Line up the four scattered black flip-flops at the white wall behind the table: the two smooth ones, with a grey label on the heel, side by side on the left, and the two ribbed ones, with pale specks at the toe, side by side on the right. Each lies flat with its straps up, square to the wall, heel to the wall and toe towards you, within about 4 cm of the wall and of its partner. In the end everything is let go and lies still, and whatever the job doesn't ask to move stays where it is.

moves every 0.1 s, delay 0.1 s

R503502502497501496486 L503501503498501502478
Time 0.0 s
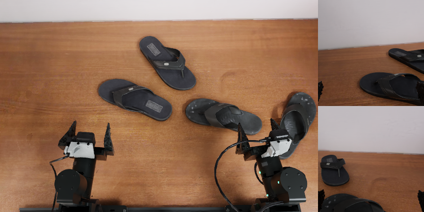C568 R565675308486505599599504514087 L452675308505505600600507495087

R507504504494503492486 L506503506497502503478
R512506507490504486493 L512505513493505507490
R516501508489505482500 L515505518491506511500
R518495510489504479500 L517505521490507513500
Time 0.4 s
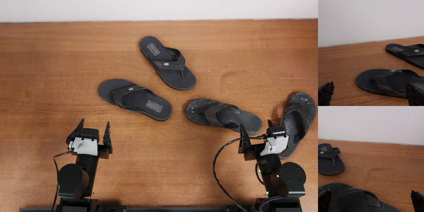C568 R567680309489517598599498511074 L455678310508512599599510490066

R519495510488503478500 L518500522492508515500
R520496511487502477500 L518498523493508516500
R520496512487501477500 L519497523493508516500
R521496512487499477500 L519497524494508516500
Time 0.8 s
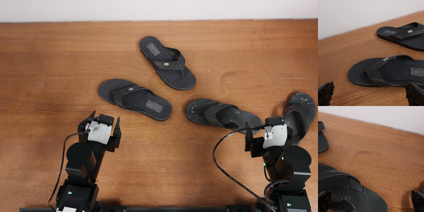C568 R572683311496536593598481511074 L462683317515528595595522478066

R522496513486498477500 L519496525495508516500
R522496513485496478500 L518496526495508517500
R521495514485495479500 L519496526495508517500
R521496514485493480500 L519498526494508517500
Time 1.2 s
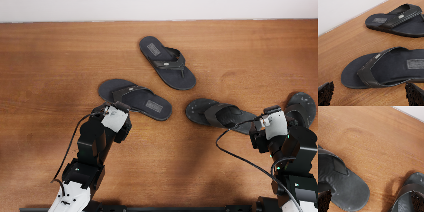C568 R579687314504558582591464521074 L469687325518544588586536464066

R522496515485492480500 L519498526495509517500
R522496515485491481500 L519499526495509517500
R522497516485489482500 L519500526494509517500
R522497516484488484500 L519500526494509517500
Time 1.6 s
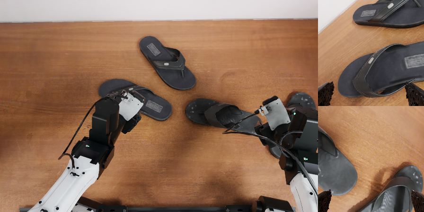C568 R584690316507572569584458535074 L475689331518555581576544452066

R522498516483487485500 L519499527495510517500
R522496517484486486500 L520500527495510516500
R523497517485485487500 L520501527495510516500
R523499516484484488500 L521502527495511516500
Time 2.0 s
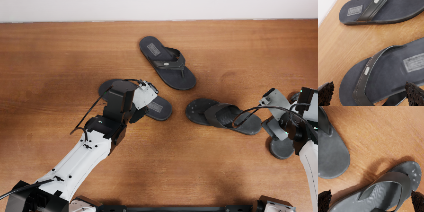C568 R589692319508585551573460555074 L481692338516567573562551440066

R523500516484483490500 L520502527495511516500
R523501517484482491500 L520502527495511516500
R523501517484481493500 L520502527495511516500
R522502517484480494500 L521502527495512516500
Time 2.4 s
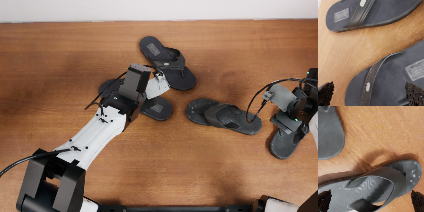C568 R596695322507595530559472576074 L488695346511577562542553427066

R523503517484480495500 L521503527494512516500
R523504516484479497500 L521504527494512516500
R523505516484479498500 L521505527494512515500
R523505516485479500500 L521505527494513515500
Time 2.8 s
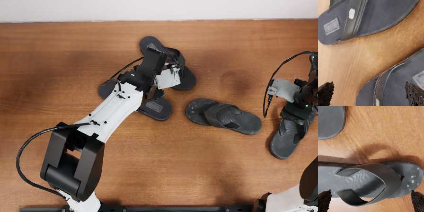C568 R602697326503599510543489590074 L495698353504585552523550417066

R523506516486478501500 L520505527494513515500
R523507516486478503500 L521506527494513514500
R521507514487480504500 L519506525495512513500
R517506512491484503500 L515505519497509510500
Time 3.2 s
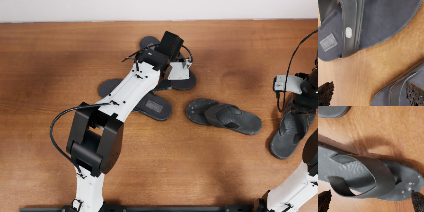C568 R608699329497600492525509596074 L500700360497590543505543410066

R515505510494486503500 L513504516497508508500
R513504509494487503500 L511503514497507507500
R513505508494489503500 L511504514498507506500
R512507507495490502500 L510506512498506506500
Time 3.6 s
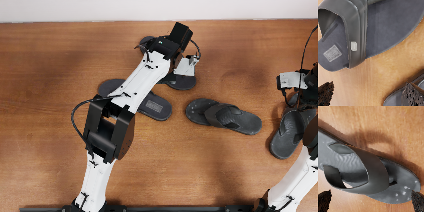C568 R610699331495599484514516598074 L503700364493591540496540408066

R511507505495491502500 L509507510498505505500
R509505504497494501500 L507505507499503504500
R509505505496494502500 L507505506499503504500
R510505504495493503500 L507505507498504504500
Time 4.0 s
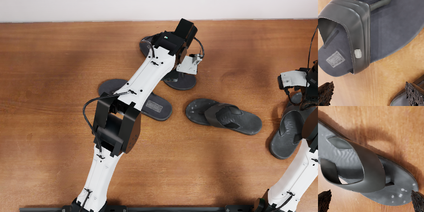C568 R612700332493598479507521598074 L505701366491592538490537407066

R511507506494492503500 L508506509498504504500
R510508504496494502500 L506507507499503503500
R508506503498496501500 L505507504
R506504501 L504505502
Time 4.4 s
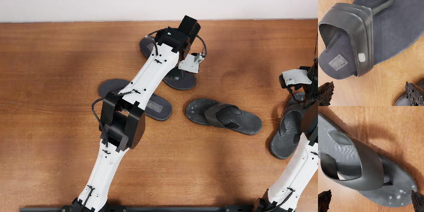C568 R614701334492596474501526597074 L506702368489593536486534407066

R505503501 L504504501
R505504501 L503504502
R505504501 L503504502
R504504500 L502504502
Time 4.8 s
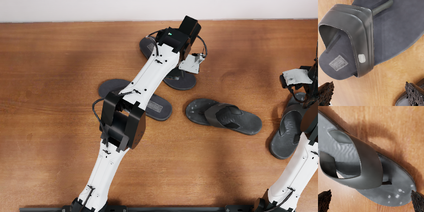C568 R614701334492596474499526597074 L506702368489593536485535407066

R502503499 L501503501
hold
hold
hold
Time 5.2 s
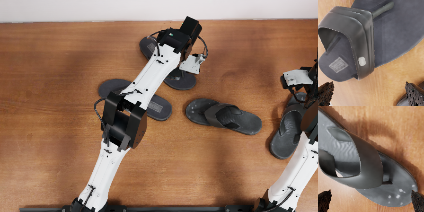C568 R615702334492596473499527596074 L507703368489592536485535407066

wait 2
R501503500 L501503501
R502506499500501500500 L502505503500501500500
R502517496500502500500 L501515508
R502526493500503500500 L501522512499502500500
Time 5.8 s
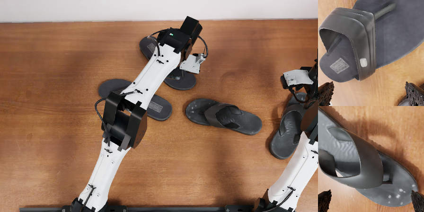C568 R615703334492596474499526596074 L507704369489592536484535407066

R499521491498503501500 L500519511
R498514491 L498517510
R498512495 L498513509
R497512493 L497511510
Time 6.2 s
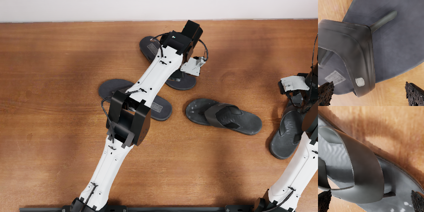C568 R616712332491596472500528596074 L509711372488593536482534408066

R497508494 L495512508500498499500
R498505495 L493514506
R499502497502502499500 L492512507
R499501497502502499500 L492509508501498498500
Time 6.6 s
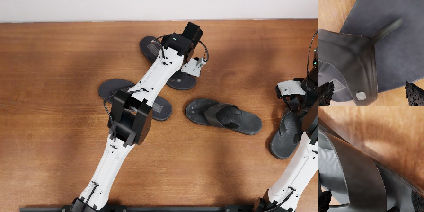C568 R615716331490595471500529596074 L509714372488593536481533408066

R499501497502502499500 L492507508501497498500
R499501497502502499500 L489510505499497499500
R499498498503502499500 L488510503498497500500
R499496497502502499500 L489510503498497500500
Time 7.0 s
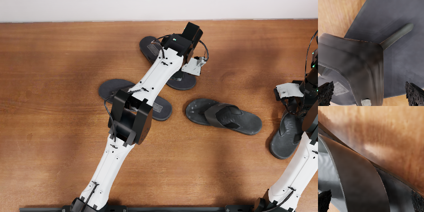C568 R615718330490595471500530596074 L510715374489592538482536408066

R499495498 L490508503
R499494498502502499500 L490504503
R499494499502502499500 L491501504
R499494499502502499500 L490500504
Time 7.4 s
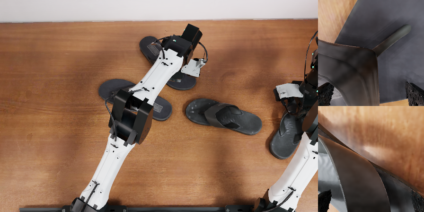C568 R615718330490595471500529596074 L509717374489592537482534408066

R500495500 L492500503
R500495500 L496500502
R500495501
R500496501
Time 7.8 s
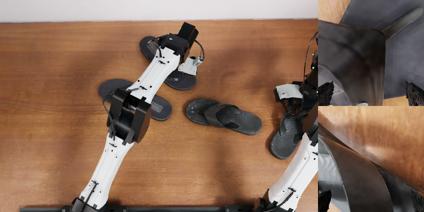C568 R615718329491595472501529596074 L507717375488592536484534407066

R501497501
R500499501
hold
hold
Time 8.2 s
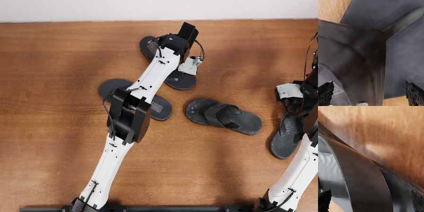C568 R615717329491596473502528596074 L507717375488592536484534407066

R500500501500500500460 L501500499500501500460
R500500501500500500460 L501500499500501500460
R500500501500500500474 L501500499500501500475
R500500501501499500489 L500501497499501500490
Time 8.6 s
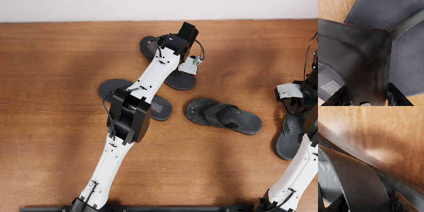C568 R615717329491596472503528596036 L507717376488592537485535408028

R500500501501499500491 L500501497499501500491
R500500500500499500492 L500501497499501500492
R499500499500499500493 L500500497499501500492
R500500500500499500493 L500500497
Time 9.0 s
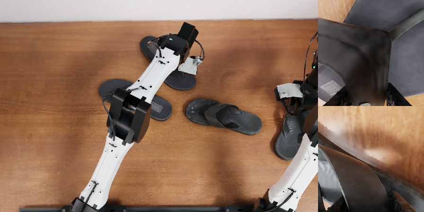C568 R615717329491596473503527596033 L507717376488592537485535408027

L500500498
L500500498
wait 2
R500490500501500500504 L501490499500501499504
R500481500502500499500 L501480499
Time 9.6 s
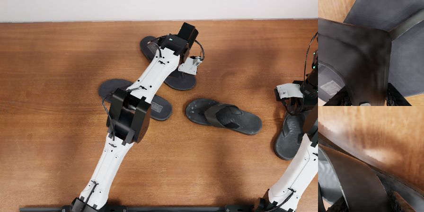C568 R615717329491596473502527596033 L507718376488592537485535408027

R499459501503501499500 L499466502501504499500
R499440502504502499500 L498454508503507499500
R499437510507507497500 L495458520507512497500
R498443517510512496500 L491468531510514497500
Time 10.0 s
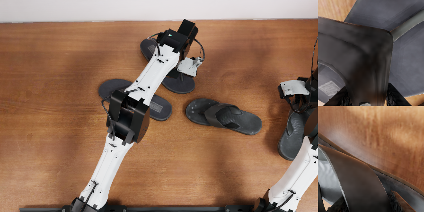C568 R614705328491596473502528596033 L507711372490594532479529407027

R495458515509514497500 L483481526507514499500
R489474517507519499500 L479480527507517500500
R485483519507524500500 L480478529508520500500
R481489522506527502500 L480472532509523499500
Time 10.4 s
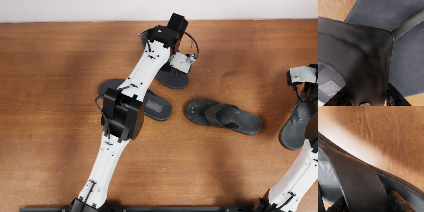C568 R614692333492598483519518597033 L501712378498594533463530412027

R477493525505529503500 L480471534510525499500
R476495527504529504500 L483472533511524498500
R475499527502530505500 L486477532511524498500
R475504526500530507500 L492495522507517500500
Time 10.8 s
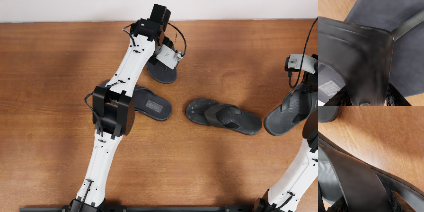C568 R610688339490599492540511591033 L495709385507593536446533423027

R475510525499531508500 L498506518505512500500
R474512524498531509500 L501517513503506500500
R474510526498531508500 L501520512503503500500
R474509527498531508500 L499515510
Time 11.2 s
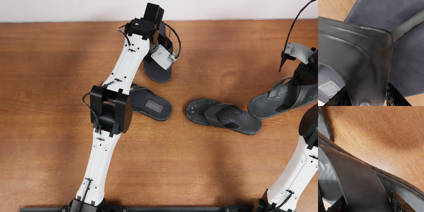C568 R605688344484599497563512577033 L494712387512593536436535431027

R474509528498531509500 L497513508502499501500
R475510527497531509500 L497507508501498501500
R475510527496531509500 L497503510
R474510526496530509500 L498502510503498500500
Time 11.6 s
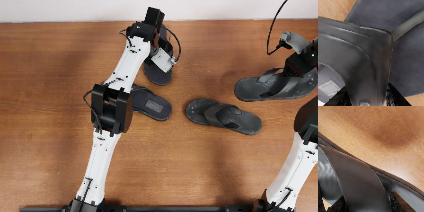C568 R600688352480598503582514556033 L494717387512593534435533431027

R474510526496530509500 L497501510503498500500
R473510525496531508500 L497502509503498500500
R474510525496531508500 L497501510503498500500
R473510525497531508500 L497501509503498500500
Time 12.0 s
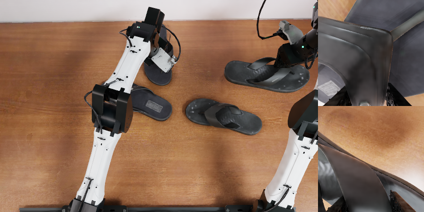C568 R594688358478597508593518531033 L494717387512593534435533431027

R474510527498531508500 L497501510503498500500
R474510526497531508500 L497501508
R474511524496531508500 L497500507
R475511527498531508500 L496500504
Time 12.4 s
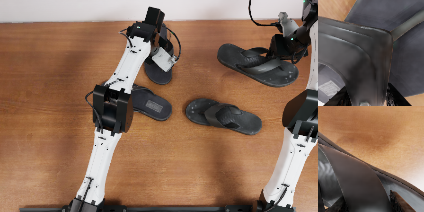C568 R589688366479597515598521504033 L495717389512593535435534432027

R475511526498530508500 L496500503
R476510525498530508500 L496500502
R477511525498530507500 L496500502
R477512526499531506500 L497500501
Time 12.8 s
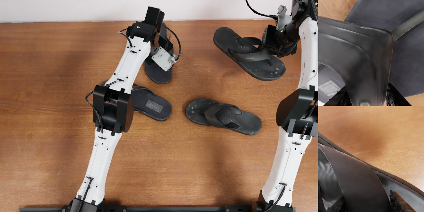C568 R583688373480595522594525477033 L494717389512593536436535432027

R478512525500531506500 L497500501
R479512523499531506500 L498500501
R480513518497531506500
R481512521499531506500
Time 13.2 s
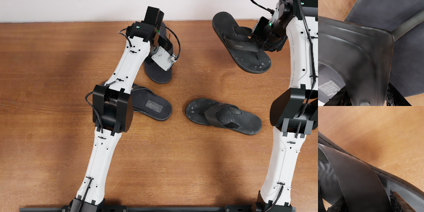C568 R577688380483594530583530453033 L494717389512592536436535431027

R481514526501531506500
R483529522498529505500
R486543519495526505500
R489544513494521504500
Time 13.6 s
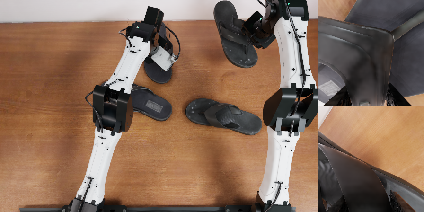C568 R572690387488593536567534434033 L494717390512592536436535431027

R493548508493515502500
R495544506494510501500
R495544502494506501500
R494546500493504501500
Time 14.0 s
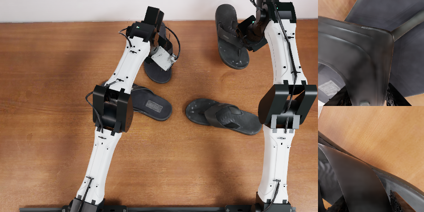C568 R571699390491593534556533424033 L494717390511592537436535431027

R494543499493503500500
R494535500495503500500
R494532500495502500500
R493530499494501500500
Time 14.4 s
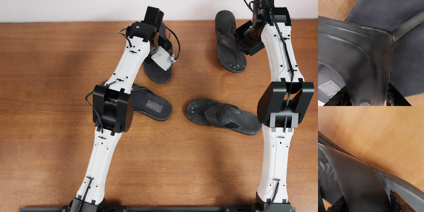C568 R571706390491594532554531422033 L494717390511592536436535431027

R493529499494501500500
R493527500495501500500
R493521502496501500500
R493518503497501500500
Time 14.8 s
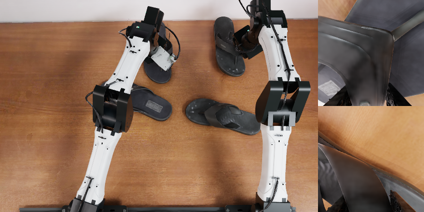C568 R571712389491596527554527420033 L494717390511592536436535431027

R493517504
R493516502
R493514501
R493512501
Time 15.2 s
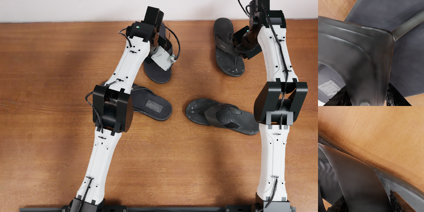C568 R571713389491596526554526420033 L494717390511592536436535431027

R493513501
R493513501
R494511501
R497507501
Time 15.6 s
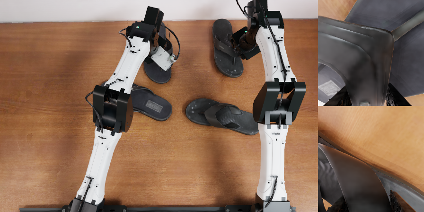C568 R570716389491597524554525419033 L494717390511592536436535431027

R500502502
R500502501
hold
hold
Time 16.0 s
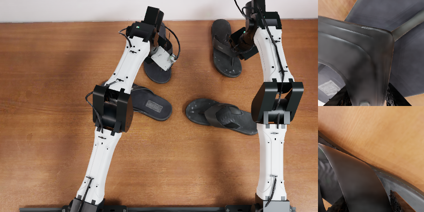C568 R570716390491596525553526419033 L494717390511592536436535431027

R501501499
R501501499
hold
hold
hold
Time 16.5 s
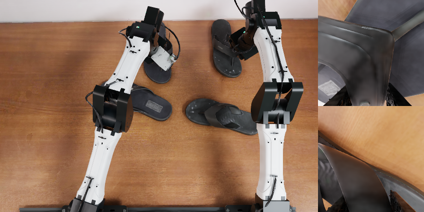C568 R570716390492596525553526419033 L494717390511592536436535431027

R500501499500500500534 L500500500500500500539
R500501499500500500534 L500500500500500500539
R500501499499500500518 L500500499500500500520
hold
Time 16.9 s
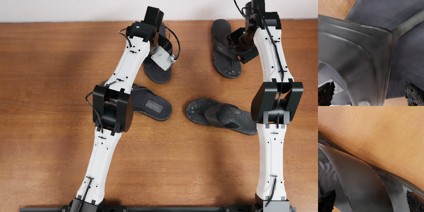C568 R570717390492597524553525419066 L493717390511592537436535431064

hold
hold
R500503499
R500502499 L501498499
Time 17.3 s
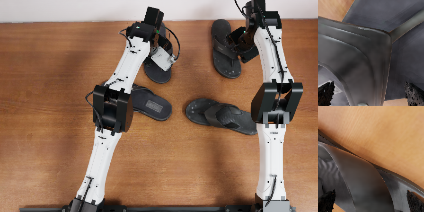C568 R570716390492597525553525419066 L493718390511593536436534431064

R501498499501500500500 L500487498501500499500
R501493499502500500500 L499476498503500499500
R502475496503500500500 L497454496504500498500
R503454496505501500500 L496434497506500498500
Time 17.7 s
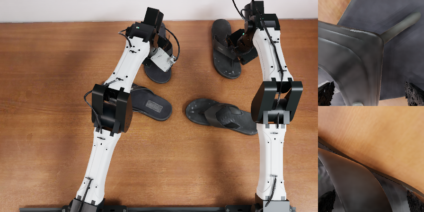C568 R570719390492597524553525419066 L493717388510593536436534431064

R503439497507501500500 L494430493505497496500
R504429497508501500500 L492433495505494494500
R502429494508502499500 L488452489499489492500
R499433491507503498500 L487471485494485490500
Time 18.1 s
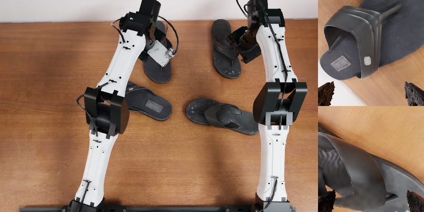C568 R570710387492597523553524419066 L490700384510593536438534429064

R494446480501505496500 L487485482490482489500
R487460471496506495500 L488488480489480488500
R482473467494506493500 L490487481489479488500
R481480462492507492500 L490487479488479489500
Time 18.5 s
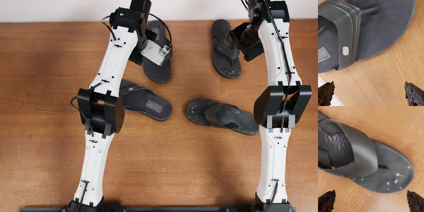C568 R567700380496598519551518416066 L485699377511596525453527416064

R490481473495506493500 L496487487493484491500
R492482473496506492500 L497489491495484491500
R492484468496506491500 L495492485492483492500
R493483473497505492500 L495491487493486493500
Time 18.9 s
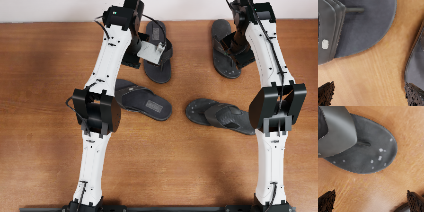C568 R561701368506600506548502412066 L481698371513598514471518406064

R489481472498504492500 L493492485491484493500
R489484468497503490500 L492495482490483493500
R493485472498503491500 L495494486492485493500
R491486471499502490500 L494495485491484493500
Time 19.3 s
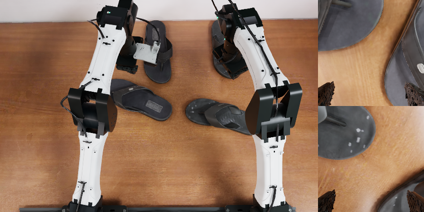C568 R556701360513599499547493412066 L478699366514599507483509402064

R491488467499502489500 L494495482490482493500
R494486473500502491500 L496495484492485494500
R491487473501501490500 L494495484492484494500
R493489472502501489500 L494495484491483494500
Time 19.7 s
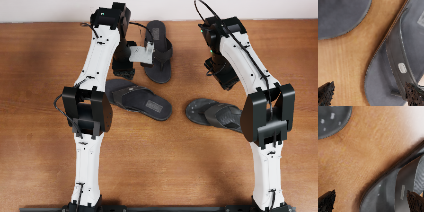C568 R552703350523597493546483413066 L475701361517599498498498400064

R494489474502501490500 L495495486492485495500
R493488478503500491500 L496496488493485495500
R496488483504500493500 L498496488493487496500
R498488485504500493500 L498494489494488496500
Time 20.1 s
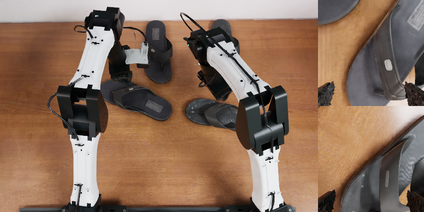C568 R548705341534594490545474415066 L472702357520598491513488402064

R498488487504500494500 L498494491495489496500
R499488490505500495500 L499493492496490496500
R500487492505500497500 L500492494498492496500
R500487493505500498500 L501493494498493496500
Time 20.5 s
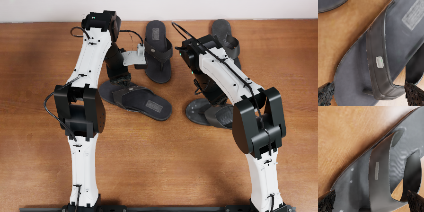C568 R546706336539591489545470416066 L470703354521597487521483404064

R499487494505499498500 L500494494498492496500
R499488494505499497500 L499495495497492497500
R499489494504499497500 L499495496497492497500
R500488496504500498500 L500494498499494497500
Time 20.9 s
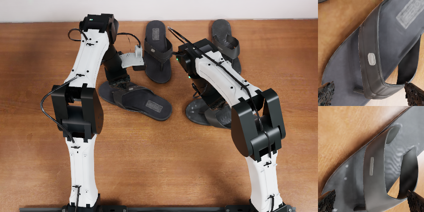C568 R545706335542590490545470416066 L470704352523596485525479405064

R501487498505500499500 L502495499500495497500
R502487500505500500500 L503493500500496497500
R502487499504500500500 L503491502501497497500
R502486500504500501500 L503491503502498497500
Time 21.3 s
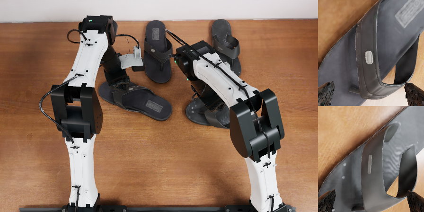C568 R545706334543590490545469416066 L469704351523596483528477407064

R502486500504500501500 L503491504502498497500
R501488501504500500500 L502492503502498498500
R501493500 L501493503
L501494503
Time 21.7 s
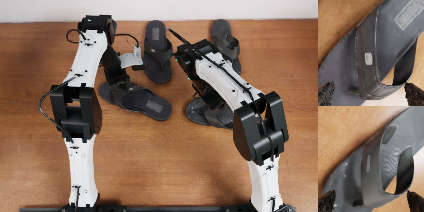C568 R545703334542590493545473415066 L470703351525595484529477407064

R501501499 L501497501
L500499501
hold
hold
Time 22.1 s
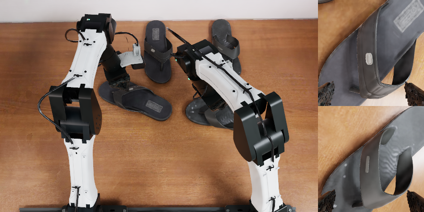C568 R546703334543590493545473415066 L470702351526595485530478407064

R500504500500498501500 L500503502500499500500
R500507501500496501500 L502505503
R504516500499494500500 L505516502500497500500
R506521500499494500500 L507524502500497500500
R507517499498495499500 L507525495496498500500
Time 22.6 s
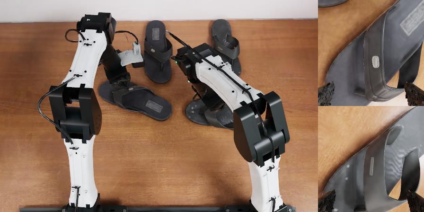C568 R546708334542591496547474416066 L470705354527596490532481407064

R509514499498497499500 L508523490495500501500
R510513501 L509523491496501500500
R511513500 L509525489496501500500
R510511500498500500500 L509521490496502500500
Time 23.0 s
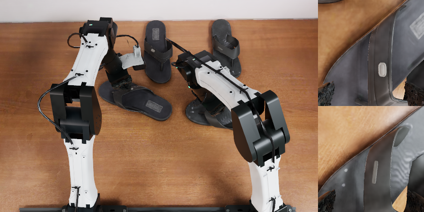C568 R546712334543590497549474417066 L470709354527596490534481408064

R510510501 L510518489496502501500
R510509501 L510515491497503500500
R510510500498501500500 L510517490496503500500
R510511500 L510516490497503500500
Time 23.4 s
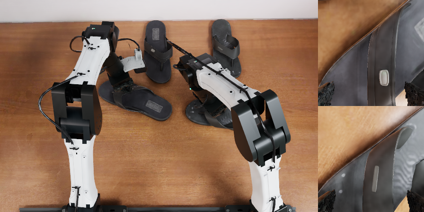C568 R547715334543590497549474417066 L471712353527596489534480408064

R510511500498502500500 L510518490497503501500
R509509500 L510515489496503501500
R508507500 L508511491496503501500
R507507500 L507510491497502501500
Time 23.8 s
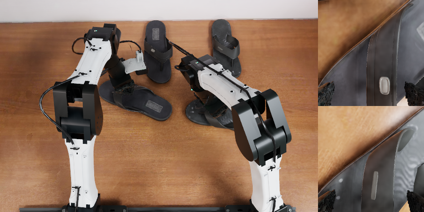C568 R548716334542591497549475416066 L472714353527596489533480408064

R507507500 L506510492497502501500
R507507500 L506510491497502501500
R505506499 L506509492497502501500
R503506499 L505508493497502501500
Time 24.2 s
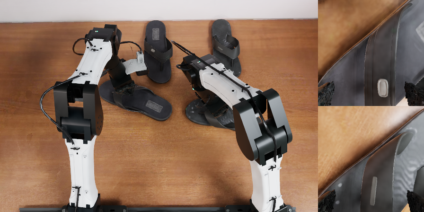C568 R550716334542591496547475416066 L473715352527596488532479408064

R501506498 L503506496
R500506498 L500506497
R500504498 L499506497
R500502499 L499505497
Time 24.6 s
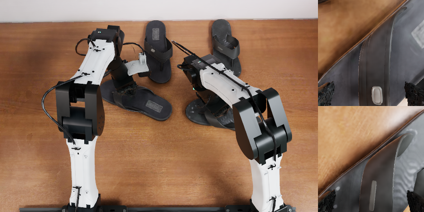C568 R550717334543590495548473416066 L474715351527596487531479407064

L499505498
L499504499
L499504499
L500504500
L500504500
L500503500
hold
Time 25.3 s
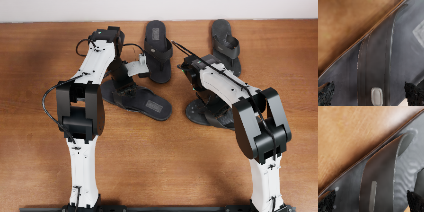C568 R550718334542590495548473416066 L474717351526596486531478408064

hold
hold
R500500500500500500460 L500499501501500499460
R500500500500500500460 L500499501501500499460
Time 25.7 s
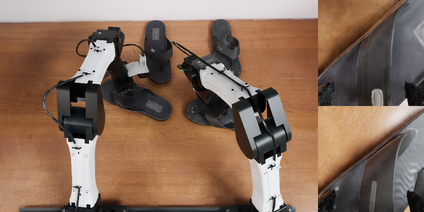C568 R550718334542590495548473416056 L474717351526596486531478408054

R500500500500500500474 L500499500500500500476
R499500500500500500492 L499500503502500500491
R500500501500500500493 L499500503501500500492
R500500501500500500494 L499500502501500500493
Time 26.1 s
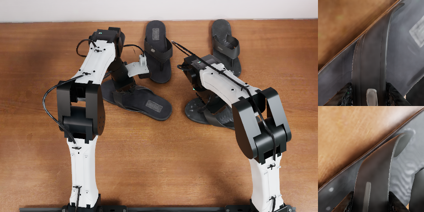C568 R550718333542590495548473417026 L474717350526595485531477408027

R500499501501500500494 L499500502501500500493
R500499501501500500504 L499500502
L499500502
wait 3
R500491500 L500490501501500500504
R500483500 L500481500
R499462502 L500459501
R498442504502499500500 L500437503502499500500
R494429514505494502500 L501429508503492499500
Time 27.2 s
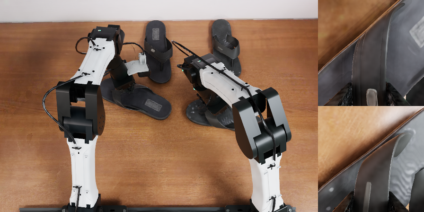C568 R551713331545589489547466418025 L473709350524596484532476408026

R491424522508489504500 L501432512504485498500
R489436527508482503500 L500451513503479498500
R489451528507477502500 L498471513500474498500
R490468528504474501500 L496488511496472497500
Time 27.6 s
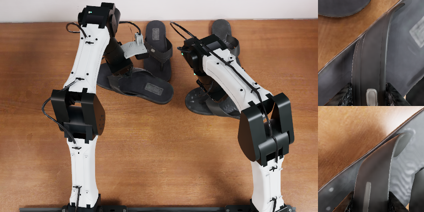C568 R549698337542591497556472422025 L474693355525597494542483411026

R492476527502473499500 L494494511495470496500
R491482528502472499500 L494495511496469496500
R490488529502472498500 L495493512497469496500
R489492529501471497500 L496493511496469496500
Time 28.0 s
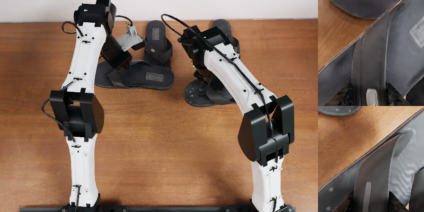C568 R546693346539592510576475440025 L472692362526597502567483427026

R489493529500471497500 L496493510496469496500
R490492529501471497500 L495493513497469496500
R489490530501472498500 L494493514498469496500
R488490529501472497500 L492493514498469496500
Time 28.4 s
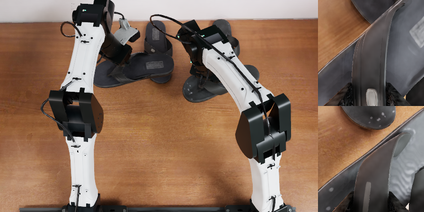C568 R543694353535592519588475459025 L472692366526596507582482446026

R488491530501472498500 L491494514498469497500
R488492529501472498500 L490494513497469497500
R489492529500472499500 L490494514497469498500
R488491529500472499500 L490494515499469498500
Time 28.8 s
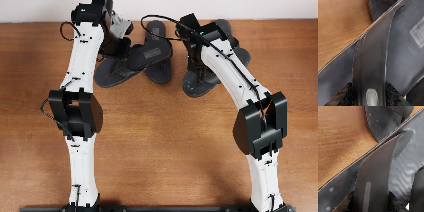C568 R539693361530591528595474484025 L471692371524596514594481470026

R487491529501472500500 L490494516500469498500
R486491529501472500500 L489494514499469498500
R486491528501472501500 L489494512498469498500
R486491529502472501500 L489494515500469498500
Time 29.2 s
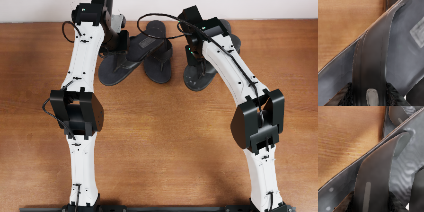C568 R537694370522591534596474509025 L469692377520596521598480498026

R485492529503472501500 L490493516501469498500
R485491529504471501500 L490492516502470498500
R484491528504471501500 L491492516503470498500
R484490528505471501500 L492493515504470498500
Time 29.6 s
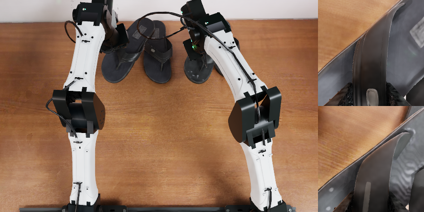C568 R534694378511591540591474533025 L466693383514595527595479525026

R483490528506472502500 L492492515504470497500
R483493528506472502500 L492496512502470497500
R482497527507472502500 L493500512502470497500
R484511522504474501500 L495512512501473498500
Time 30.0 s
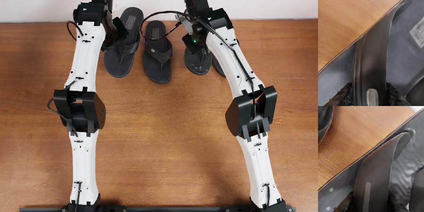C568 R531695387500589545580473554025 L463693388507594535583475549026

R486523516502477500500 L497522509499476498500
R488523512501481500500 L498524505497481499500
R490523506500487501500 L498530500496487500500
R493522503499492501500 L499529499496491500500
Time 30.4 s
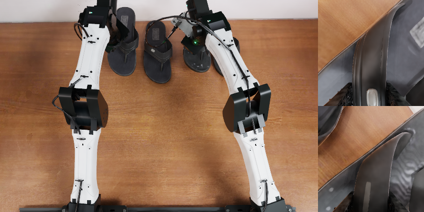C568 R529704392492589545567471569025 L462701392501594535570474566026

R494521501498495501500 L500524497496494501500
R495520499498496501500 L500519496496496501500
R496518500498497501500 L501519496497497501500
R496512499498497502500 L501515495497498501500
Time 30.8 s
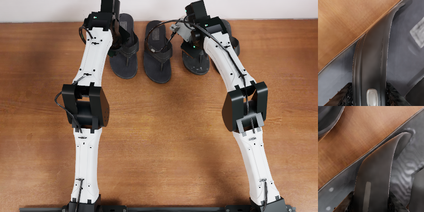C568 R528711393491590543564472572025 L461709393500594533566475571026

R496508500499498502500 L501512494496499501500
R496505501 L501508496497499501500
R496506501499498502500 L501508496497499501500
R497507500498498501500 L501506497
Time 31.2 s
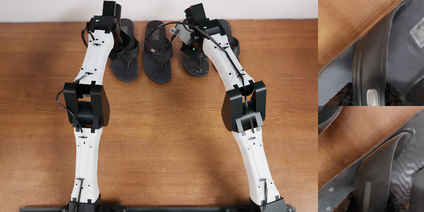C568 R528715393491591542563473573025 L461715392499595530566478572026

R496508501498498501500 L501503498
R496502502 L501503499
R496500501 L501503496
R496500500 L501502495497499501500
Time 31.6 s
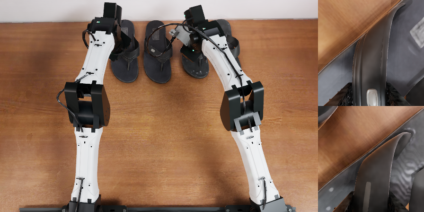C568 R528717393492591540563474573025 L461716393500595531566477572026

R496500500 L501501495497499501500
R496500500 L501500496
R496500500 L501500496
R496500500 L501500496
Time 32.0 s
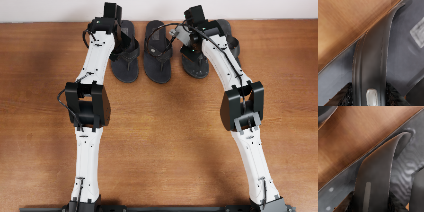C568 R528717393492591540563474573025 L461716393499595530566478572026

R496500500 L501501496
R497500501 L501501497
R497500501 L500501497
R497500501
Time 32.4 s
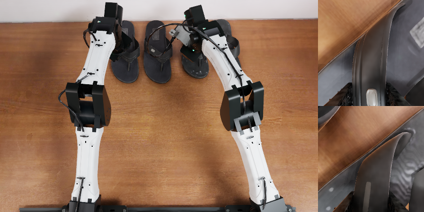C568 R528717393491591540562474574025 L462716392499596529566479572026

hold
hold
hold
hold
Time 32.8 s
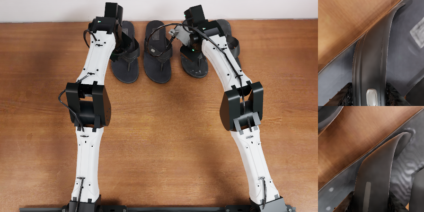C568 R527718393490591540562474574025 L462716392499596529566479573026

hold
R500499499499500500538 L500500499500500500536
R500499499499501500538 L500501499500500500536
R500499501500501500520 L500501500500500500519
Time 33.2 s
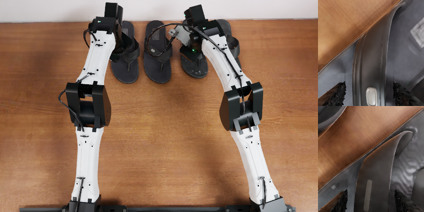C568 R527717393489591539562476575061 L462717392498596528566480573061

hold
L500497502
L500498502
L500497502
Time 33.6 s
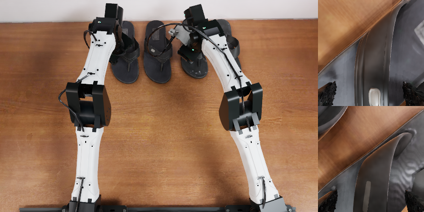C568 R527717393489591539562476574062 L461717391498596528566480573061

L500498501
R500491500502500500500 L500490501502500500500
R500480499504500501500 L499482500503500500500
R499459496505500501500 L498463498504500500500
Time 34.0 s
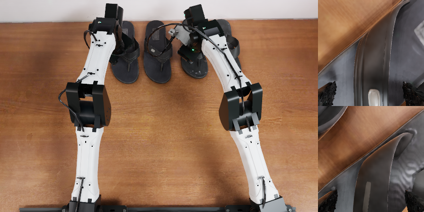C568 R527719393489591539562476575062 L461718391498596527566481573061

R497429494507500502500 L497442498505500500500
R504419487507502503500 L495428495507501500500
R510417484509505505500 L494421498511502500500
R518434474508509506500 L491437486510506502500
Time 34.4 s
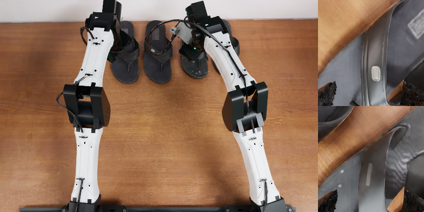C568 R528705388489591540563476574062 L461704389498596529566479572061

R523455469507511506500 L489457475508509503500
R530474464504512506500 L487473467507511505500
R525485473502510504500 L488483475504509504500
R524484473503510505500 L486485474504509504500
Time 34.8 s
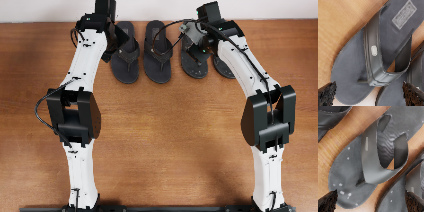C568 R534697380488588545570475567062 L460695382499593536572476565061

R524481471505511506500 L484486473506510505500
R528477464505512506500 L481484466507511506500
R522475475506510505500 L483481476506508504500
R522477475506511506500 L484481476506509505500
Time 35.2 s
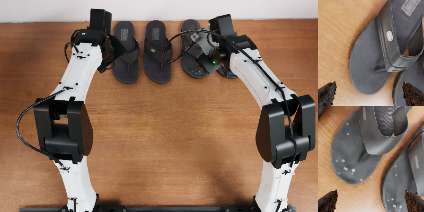C568 R541696370489587547578478559062 L458695373499592540579476557061

R524482471506512506500 L484485473507509506500
R529484463505513507500 L483487466507511506500
R523483474506510505500 L485485476506508505500
R522482474506511506500 L484485476507508506500
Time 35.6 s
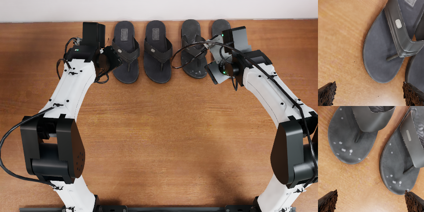C568 R548694361491585552585480549062 L455692363498589546585477548061

R523485470506511506500 L485488473508509506500
R529487463506513507500 L483489465507510507500
R522486474506511506500 L486487476506508506500
R521486473506511506500 L487488477506508506500
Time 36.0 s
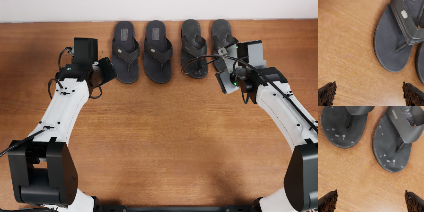C568 R556691352493582556591482538062 L452690354497585552590479539061

R522489470507512507500 L487491473507509507500
R527490463507514507500 L484491466507509508500
R520489473506511506500 L488489476506508507500
R519490473506511506500 L488490476507508507500
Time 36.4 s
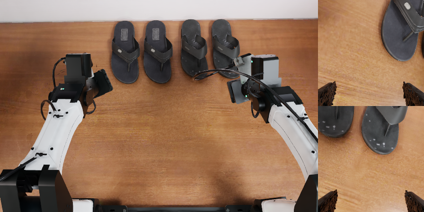C568 R563689343496579561596486525062 L449688345496582557594483531061

R522492470506512506500 L487493471507508509500
R526492464507514507500 L485493464507508510500
R525490466508515507500 L485489466508508510500
R522493469507514507500 L486491470507508510500
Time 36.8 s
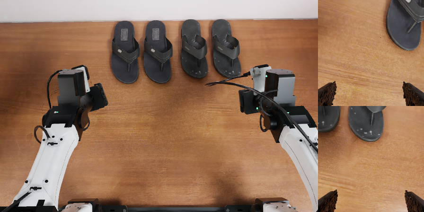C568 R570687334500576565599490511062 L446686335494577564597489523061

R518496474506512506500 L488494474506507509500
R515498478505510505500 L491496478505506508500
R511499482503507504500 L492497484504505506500
R509500484503506503500 L493497488503504505500
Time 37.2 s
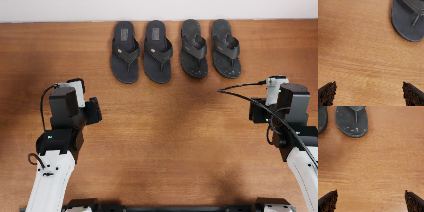C568 R577684327506571570600495497062 L443684326491571569599497516061

R507502484502505503500 L494498490502503504500
R506503484502505503500 L495499491502502503500
R506502486502504502500 L496499491501502503500
R505503486502504502500 L496500492
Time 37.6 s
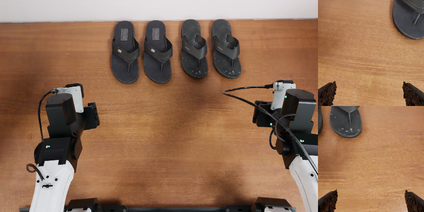C568 R579683324508570571600497492062 L442683324490569571599500514061

R505503486501504502500 L495500491501501502500
R505504487501504502500 L495502491
R504504490501503502500 L496502493
R502505491 L497502495
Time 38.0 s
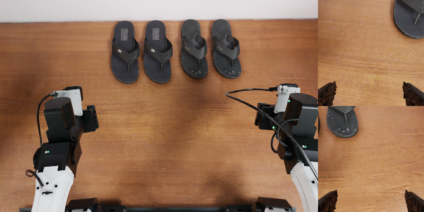C568 R580683322509569572599498489062 L441682322489568572599502513061

R500504493 L497503496
R500504493 L497503496
R500504493 L498503496
R500504493 L499502497
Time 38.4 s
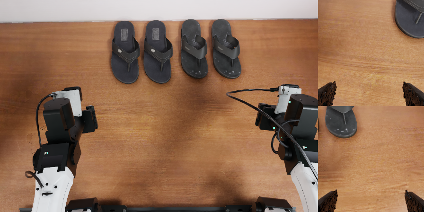C568 R581683322509569572599499488062 L440682322488568572599503514061

R500503495
R500502497
R500501499
R500501499
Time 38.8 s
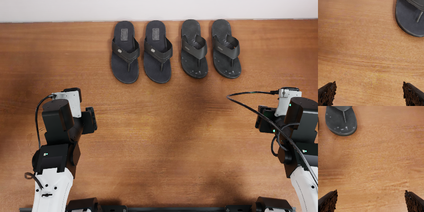C568 R581684320509569572599499488062 L440683321489569572599502513061

hold
hold
hold
hold
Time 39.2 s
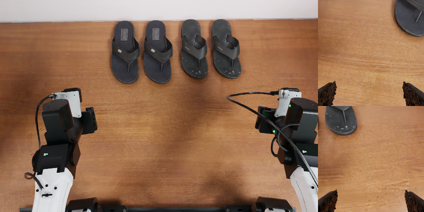C568 R581684320509569572599500488062 L440683321489569572599502513061

hold
hold
hold
hold
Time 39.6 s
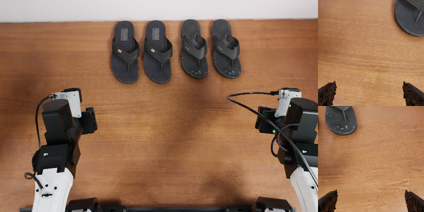C568 R581684320509569572599500488062 L440683321489569572599502513061

hold
hold
hold
hold
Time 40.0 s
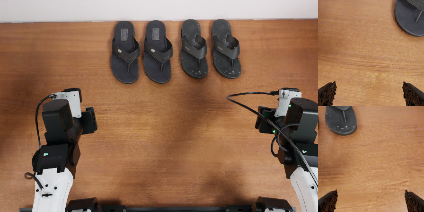C568 R581684320509569572599500488062 L440683321489569572599502513061

hold
hold
hold
hold
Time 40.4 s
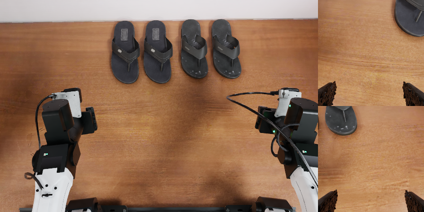C568 R581684320509569572599500488062 L440683321489569572599502513061

done
